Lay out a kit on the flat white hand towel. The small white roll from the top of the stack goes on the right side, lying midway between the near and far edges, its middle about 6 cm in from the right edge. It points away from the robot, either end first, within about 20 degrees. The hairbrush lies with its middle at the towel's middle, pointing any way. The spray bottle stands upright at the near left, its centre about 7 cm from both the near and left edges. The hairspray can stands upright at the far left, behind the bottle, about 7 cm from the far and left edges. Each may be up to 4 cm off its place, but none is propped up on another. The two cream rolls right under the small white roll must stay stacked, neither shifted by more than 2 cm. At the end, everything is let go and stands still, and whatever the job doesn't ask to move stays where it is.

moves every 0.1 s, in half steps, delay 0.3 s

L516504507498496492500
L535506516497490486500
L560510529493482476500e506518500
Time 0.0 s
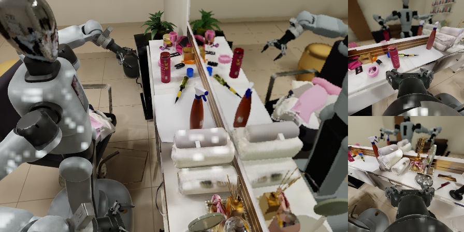C544 R476702341570559540549502413102e336665324 L450699565579557478472502404102e309669546

L580510538492476466500e512528503
L578514542492472470500
L580504540493470474500
L562498529495478482500
L543498514497486490500
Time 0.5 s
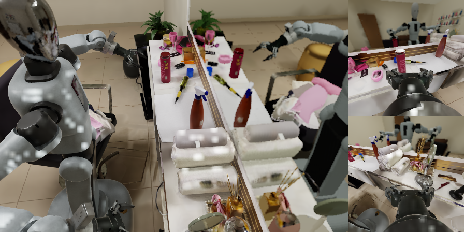C544 R476702341570559540549502413102e336665324 L464701573591539490488503401102e311675547

L522498507500492496500e509502512
L508498496e500490508
L502500496
hold
hold
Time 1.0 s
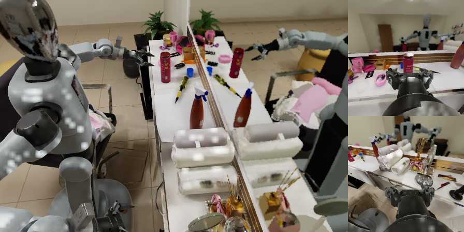C544 R476702341570559540549502413102e336665324 L475701579596529504504501400102e317684549

L524504501500500498500
L550512503500498496500
L568522506
L575528508498496500500
L560522507498498500483
L544518504498500500483
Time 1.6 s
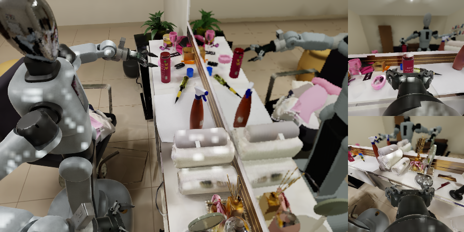C544 R476702341570559540549502413102e336665324 L483702579596527504504501400102e321684553

L524514507500498500460
L512508503500500500460
L504504502500500500460
L500502502500500500460
L500490500500500500460
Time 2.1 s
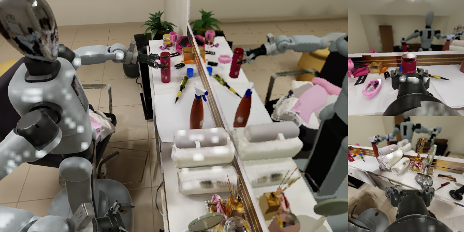C544 R476702341570559540549502413102e336665324 L494706580596527505505500400069e331686561

L500478498500500500460
L504462494
L505452490
L506464492
L504482496e500490506
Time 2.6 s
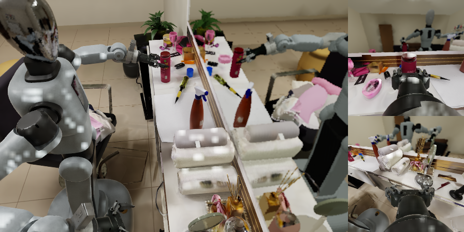C544 R476702341570559540549502413102e336665324 L494705580596528505506500400062e332686562

L502492500e500490506
L502492500
L502490500
L502490500
L502492500
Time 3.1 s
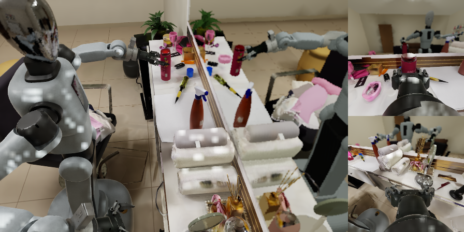C544 R476702341570559540549502413102e336665324 L495701579596528505505500400062e332684563

L502496500
hold
hold
hold
hold
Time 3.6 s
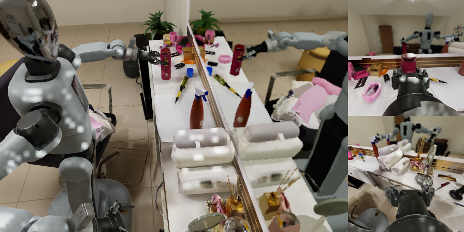C544 R476702341570559540549502413102e336665324 L495700579596527505505500400062e332684563

L507484488
L517468473
L537462440
L552466417e551472545
L566480394e573454560
L574488392
L578498394
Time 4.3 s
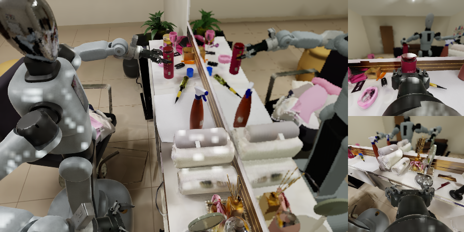C544 R476702341570559540549502413102e336665324 L501694572596527507507500400062e338682567

L583502399
L575514412502504502490
L544518460
L548524467506500504490
L556540457
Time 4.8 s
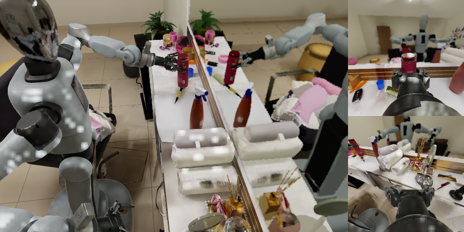C544 R476702341570559540549502413102e336665324 L522690545597526504505498400062e367659583

L559534445504504500490
L533556478
L520556493
L508546504
L504530506
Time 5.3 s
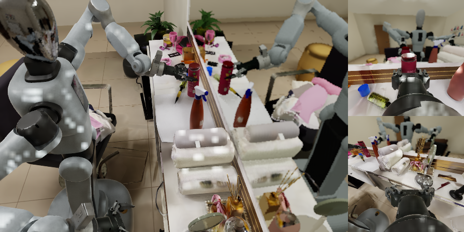C544 R476702341570559540549502413102e336665324 L534697532596527503504499400062e402625579

L504510506
L504502504e496510504
L502502504e494510504
L500502506
L500502506
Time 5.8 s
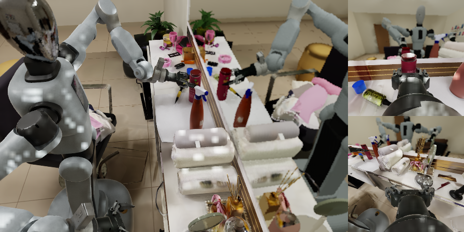C544 R476702341570559540549502413102e336665324 L536705531596527504504499400062e410626577

L502502506
L500502506
hold
hold
hold
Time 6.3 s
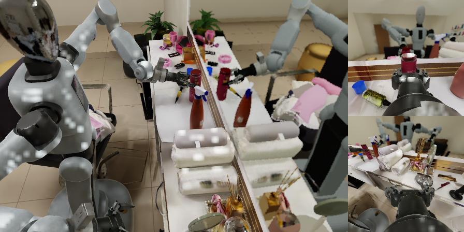C544 R476702341570559540549502413102e336665324 L536705532596527504504500400062e409627577

hold
L500500500502500502540
L500500500500500502540
L494498498500500500535
L488498499500500500515
L464484498
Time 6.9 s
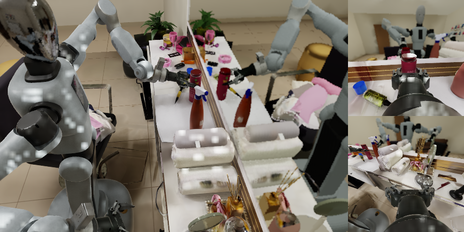C544 R476702341570559540549502413102e336665324 L536705532596527504504500400076e408627578

L444474497500502502500
L436474493500512508500e380540537
L438476495503518514500e350580536
L452484505505526518500
L468490504505538522500
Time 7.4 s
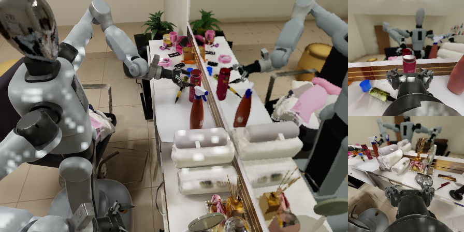C544 R476702341570559540549502413102e336665324 L528701532596528502502501400101e397631581

L483500521509542526500
L496500532513542525500
L502504540519544525500
L502514540521546525500
L506518544523546523500
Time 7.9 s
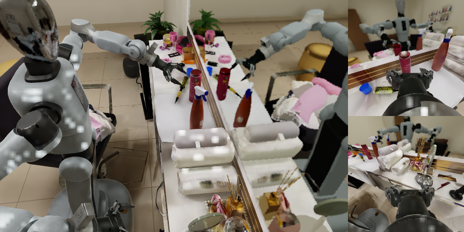C544 R476702341570559540549502413102e336665324 L517700531584548473467506406101e371654584

L504524546527546523500
L507524550529544520500
L507522548527546519500
L509518548527548517500
L509518550527548515500
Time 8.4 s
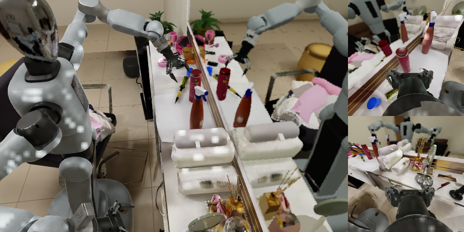C544 R476702341570559540549502413102e336665324 L516704537553571453426511434101e390625581

L509516550527548513467e596492455
L507516550527548513467e590502455
L507516548527548511476
L507516550527548509493
L504520546524544507500
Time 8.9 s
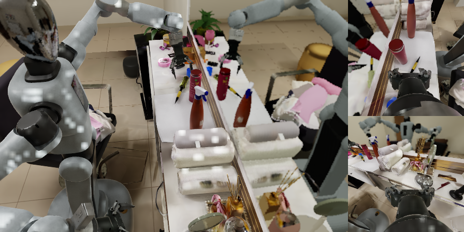C544 R476702341570559540549502413102e336665324 L515711547517588456403509480083e417614569

L506522542522538507500
L504526528514526505500
L505528520508516502500
L503516512504508500500
L504504502
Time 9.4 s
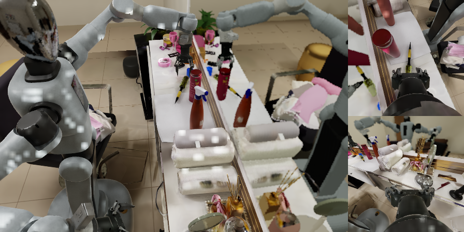C544 R476702341570559540549502413102e336665324 L514717558495596473403501522068e434617558

L504498500
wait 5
L500520502
L498540504
L492560508
L495566510
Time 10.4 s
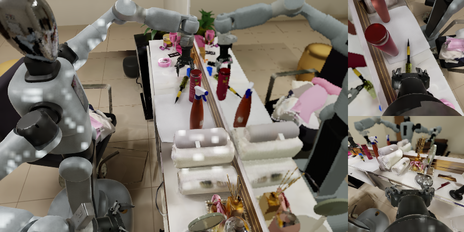C544 R476702341570559540549502413102e336665324 L515720560493597476404500528068e437620557

L497554510
L498540508
L500522504502500500460
L498512502502500500460
L498504500500500500460
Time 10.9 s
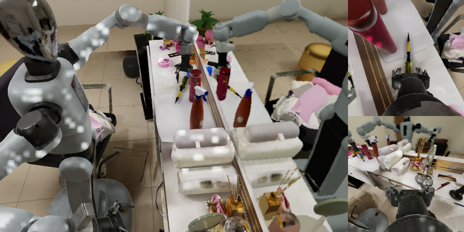C544 R476702341570559540549502413102e336665324 L515733561493597476404500527068e439625557

L498502498500500502460
L496490498500500502460
L496478496500500500460
L494466492
L487462489498496500490
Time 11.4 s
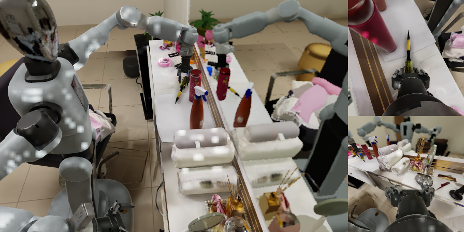C544 R476702341570559540549502413102e336665324 L515735562493597477404499527042e439626557

L490478493
L496496494
L496504496
L496502498
L496502498
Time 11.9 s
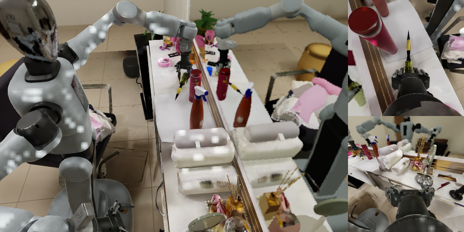C544 R476702341570559540549502413102e336665324 L514728561494597477403501526042e437621558

L496502498
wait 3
L491486482500490502490
L482472467502478502490
L475472439500464500490
L464482420500452500490
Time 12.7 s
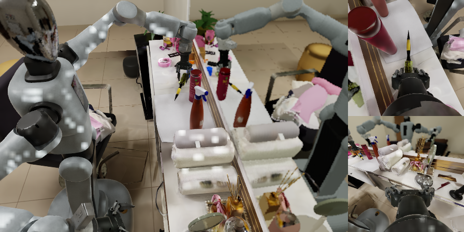C544 R476702341570559540549502413102e336665324 L513728560494597477403500524042e435620558

L457492408500448502490
L459496402498446502490
L463500406498444504490
L465500412498442504490
L475498411498444502490
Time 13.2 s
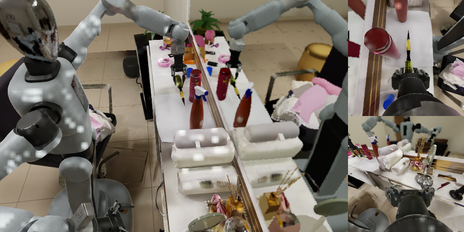C544 R476702341570559540549502413102e336665324 L508723544505597477402500480042e424609562

L481498413498444500490
L487500415500444500490e513430439
L488500423502444502490e527410408
L492506434504442502490e528432418
L493512438502442502490e528452426
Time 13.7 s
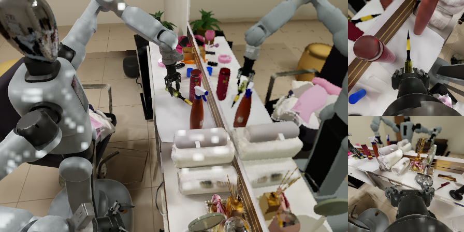C544 R476702341570559540549502413102e336665324 L503722522515597480429497430042e418604562

L493518444502452500490
L498522458502464500490
L498538470500478500490e535490446
L501550480502486500490e540504458
L496546496502492502490
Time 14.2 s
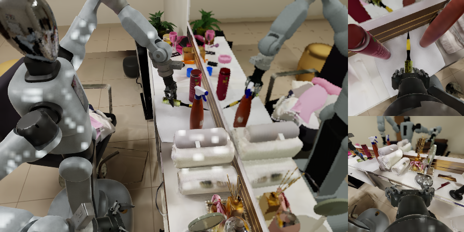C544 R476702341570559540549502413102e336665324 L502724505522597489471496404042e425590543

L498534498
L504514498
L504502498
hold
hold
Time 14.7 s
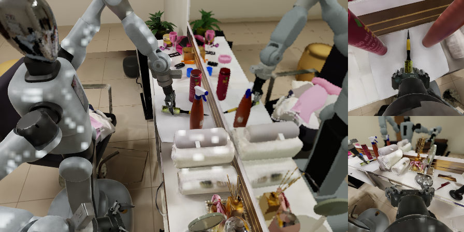C544 R476702341570559540549502413102e336665324 L502734502522597492481496402042e432591537

hold
hold
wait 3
L500500500500500500526
L500500500500500500526
L498494502500500500523
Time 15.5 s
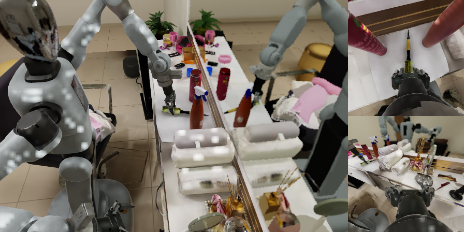C544 R476702341570559540549502413102e336665324 L502734502523597492480496402042e432591537

L496490502500500500507
L484466503
L472448504
L474432499500500496534
L474426495500502494534
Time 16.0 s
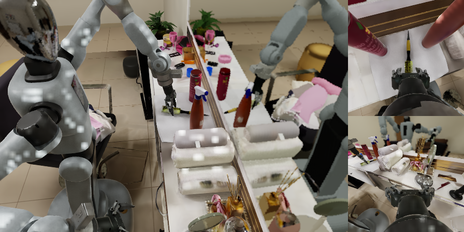C544 R476702341570559540549502413102e336665324 L502732502523597492480496402067e430590537

L493442478497506488523
L514460465497508482506
L539474440494512470500e494496498
L562476419492516460500e510510505
L548478417490518462500
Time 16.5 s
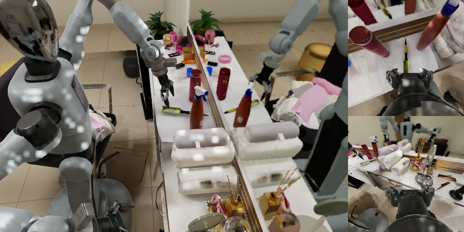C544 R476702341570559540549502413102e336665324 L500716499531595490477497403100e418582539

L538472422488516465500
L525478443491510476500
L516486461493508486500
L509492483498504494500e505510510
L498500494
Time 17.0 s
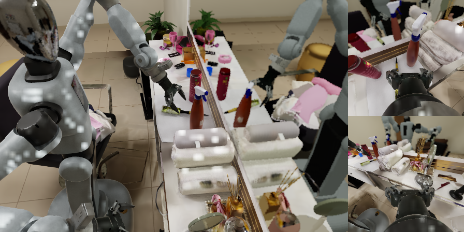C544 R476702341570559540549502413102e336665324 L514707481558578478464500407101e419584541

L496502498
hold
hold
hold
L519502489
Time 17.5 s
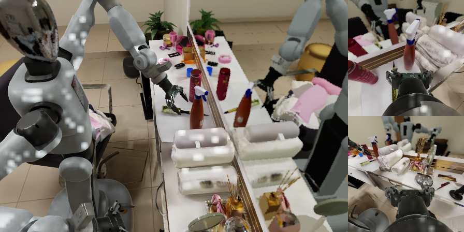C544 R476702341570559540549502413102e336665324 L516706477561575475462500408101e422586541

L543502478500500498500
L568502468498500496500
L578504466498500496500
L567502474500500496483
L549500483500500498483e530522492
L528500490498500500460e516518503
L518498497498498500460
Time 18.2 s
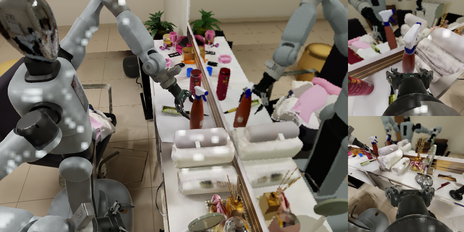C544 R476702341570559540549502413102e336665324 L528708470562574474461500408098e430589536

L508496500500500500460
L504498500500500500460
L502486502500500498460
L500474504500500498460
L498460508
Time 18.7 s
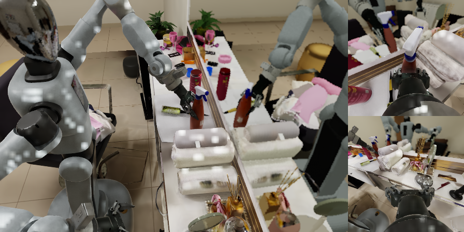C544 R476702341570559540549502413102e336665324 L533708468562574474461500408060e434591535

L499454510
L500470506e483496517
L502488502e495504512
L502494498
L504492496
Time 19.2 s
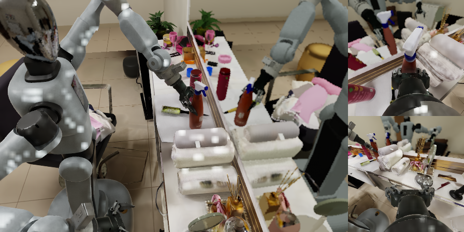C544 R476702341570559540549502413102e336665324 L532702470562574474461500408060e430589536

L506492498
L504494498
L504494500
L504496500
hold
hold
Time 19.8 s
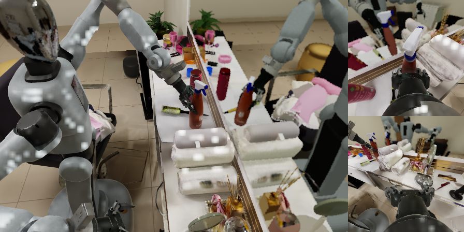C544 R476702341570559540549502413102e336665324 L532701470562574474461500408060e429589538

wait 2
L491484515
L484468529
L465462562
L447466587
L434476606
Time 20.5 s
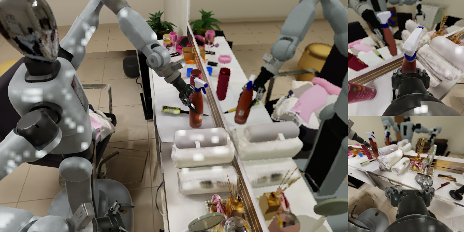C544 R476702341570559540549502413102e336665324 L532698472563573473461500408060e426589540

L426484608e391528592
L420498609e385544592
L420508605
L417520599
L417528597
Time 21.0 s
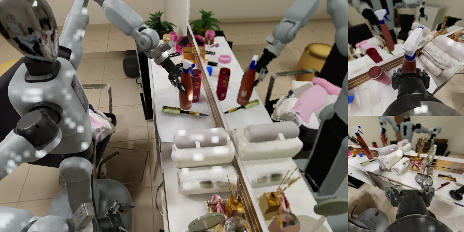C544 R476702341570559540549502413102e336665324 L518689497563573474461501408060e402591558

L426542576
L441548561e438508501
L460558536e479488491
L477562523
L484552505
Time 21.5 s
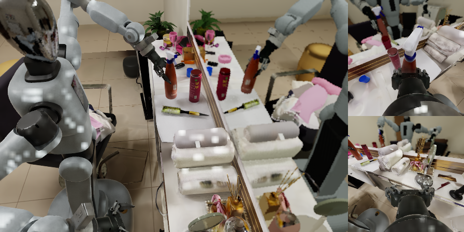C544 R476702341570559540549502413102e336665324 L500695521563573474461501408060e375604573

L490538499
L496520498
L496510498
L496504498
L496504498
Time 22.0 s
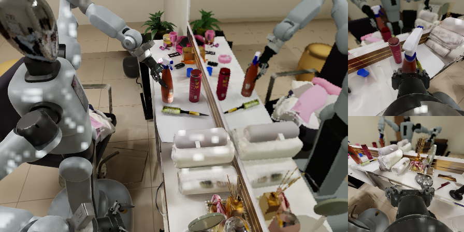C544 R476702341570559540549502413102e336665324 L496706526563573474461500408060e374605574

L496504498
L496504498
hold
hold
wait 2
R509496510502500498500 L500500500500500500540
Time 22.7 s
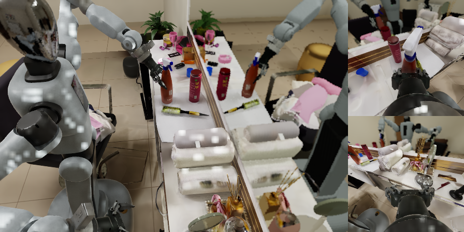C544 R476702341570559540549502413102e336665324 L495707525563573474461500408060e374605574

R517490519504500496500 L500500500500500500540
R536480544506500492500e513482483 L488496505500500502536
R551470561507502488500e523476477 L476494509500500502517
R563466587509502487500 L449490519
R574458602511502485500 L427484528
R578452614507502486500e575494450 L412476535
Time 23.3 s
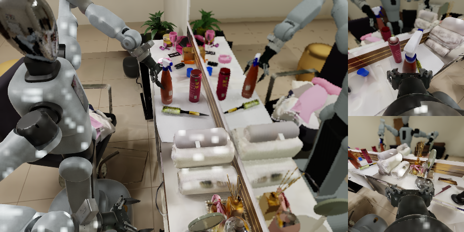C544 R482698346574554541547502412102e339664322 L495706526563573474461500408099e371603572

R578452614505504488500e593474441 L402472539
R575456618502504492500 L414474537
R575456618498504496500 L428478534
R571454622494506500500 L449484529
R569456620488510505500 L467488528
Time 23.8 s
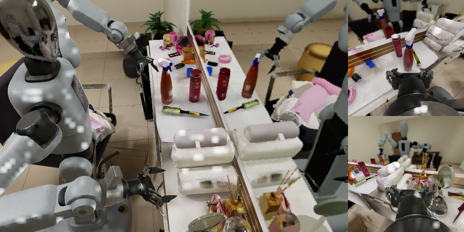C544 R503687369583541538541503409102e358661311 L475699534563573473461500408101e353593560

R565458627481514517500 L485494517
R565456629475518525500 L497498510
R560456615474522529500e764362604
R552464603476522531500
R542480572483518521500
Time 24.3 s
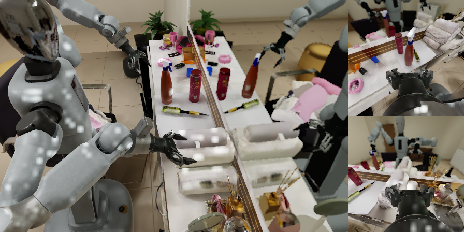C544 R521678397582553522526498404102e407646305 L466695540562573474461500408101e343588551

R533494548489514513500
R515504519494508508500e524452545
R508498506e499466516
R504496496
hold
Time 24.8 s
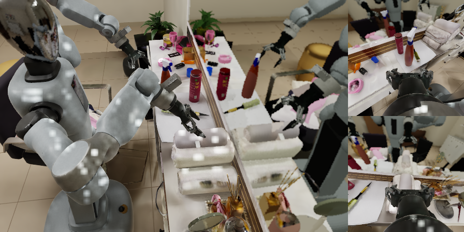C544 R530675416570571499512487402102e449622329 L466695540562573474461500408101e343588551

hold
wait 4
R500520500
R500542502
R494564502
R492570502498500504500e506498508
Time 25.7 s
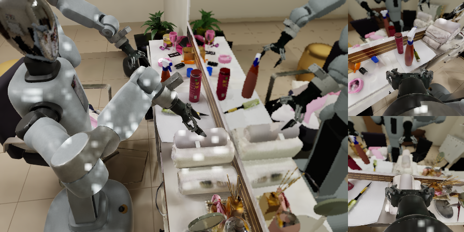C544 R531675416570571498511487402102e450619331 L466695540562574474461500408101e343588551

R492560500e502490508
R498540498
R498524498500500500460
R494516500500498500460
R496506500500498500460
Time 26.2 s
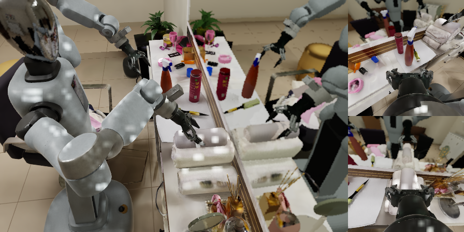C544 R531688416569572498511487402102e451620332 L466695540562574474461500408101e343588551

R498504498500500500460e498492502
R498504498500500500460e498490502
R498504498498500500460
R496490500
R496478502
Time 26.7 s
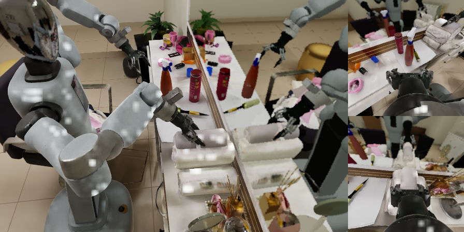C544 R531691416569572498511487402076e452620332 L466695540562574474461500408101e343588551

R499462510
R501454514502500498490
R505468510
R506484502e494484504
R504494500e496488504
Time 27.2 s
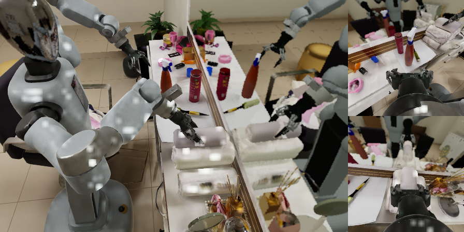C544 R529687417568573498512486402075e451618333 L466695540562574474461500408101e343588551

R504494500
R502496500
R502496500
hold
hold
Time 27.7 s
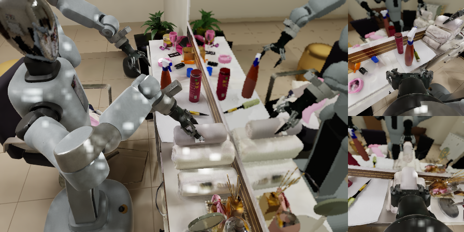C544 R530684418569572498512487402075e451615333 L466695540562574474461500408101e343588551

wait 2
R497492518504500500490
R494482538508500502490
R492492573512500499490
R491506597518500499490
R480538611520498503490
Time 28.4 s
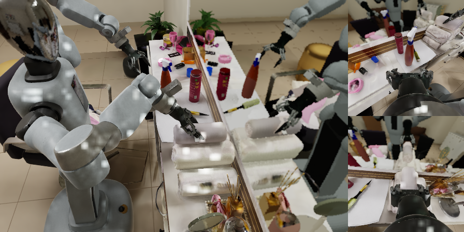C544 R529684420569573499511489401075e452615335 L466695540562574474461500408101e343588551

R482552611522500503490
R478574605520498503490
R477584595520498503490
R474596584518500505490
R474604574516500505490e547584546
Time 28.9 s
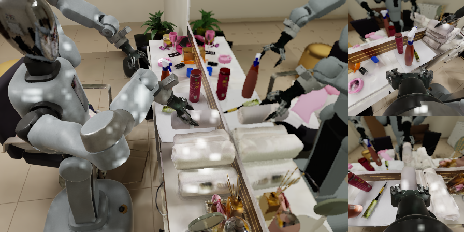C544 R526690446569572512510507401075e462617348 L466695540562574474461500408101e343588551

R479602557514500505490e538586536
R478598545512500505490
R489578525
R491570511
R498546502
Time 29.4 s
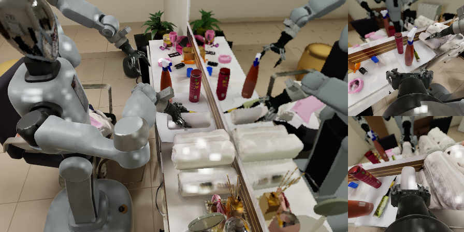C544 R521713465567570524510523403075e473633359 L466695540562574474461500408101e343588551

R498534500
R500516500
R498506500
hold
hold
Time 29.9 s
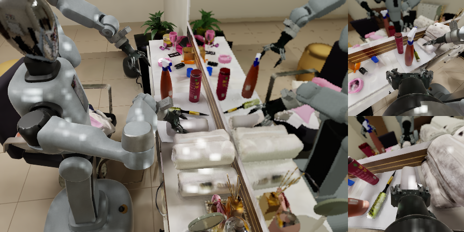C544 R520726467566571525509525404075e475640363 L466695540562574474461500408101e343588551

R498502500500500502527
R498500500500500502527
R496488500500500500523
R496472500502500500508
R488440495
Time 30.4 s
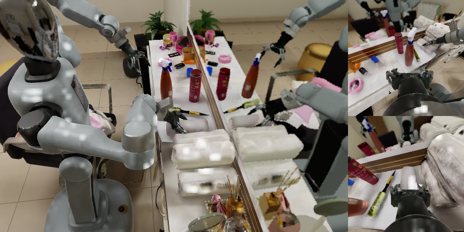C544 R520727467566571524509524403086e475640363 L466695540562574474461500408101e343588551

R483416487
R481400473
R480400457500500498500
R480414461
R477426475
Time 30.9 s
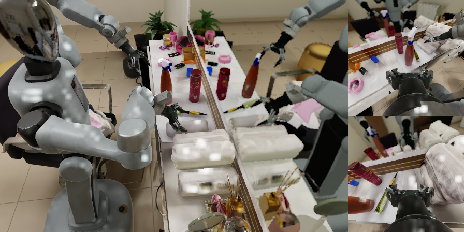C544 R517714465566571525509525404101e473634360 L466695540562574474461500408101e343588551

R476448497
R479460515e502496508
R487482515e507506510
R492494508
hold
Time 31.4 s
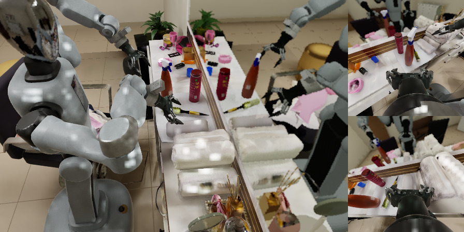C544 R512697459567571524509525403101e468626351 L466695540562574474461500408101e343588551

hold
hold
hold
hold
hold
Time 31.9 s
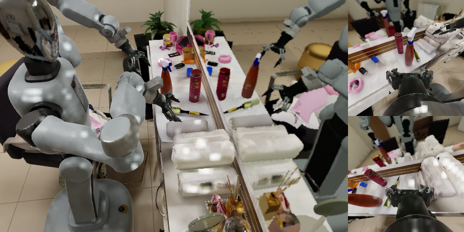C544 R511695461566571524509525404101e468627352 L466695540562574474461500408101e343588551

hold
hold
hold
hold
hold
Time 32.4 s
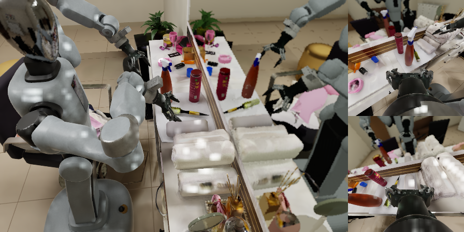C544 R510695461566571524509525404101e468627353 L466695540562574474461500408101e343588551

hold
hold
hold
hold
hold
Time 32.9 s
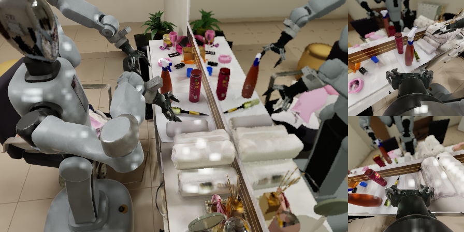C544 R510695461566571524509525404101e468627353 L466695540562574474461500408101e343588551

done
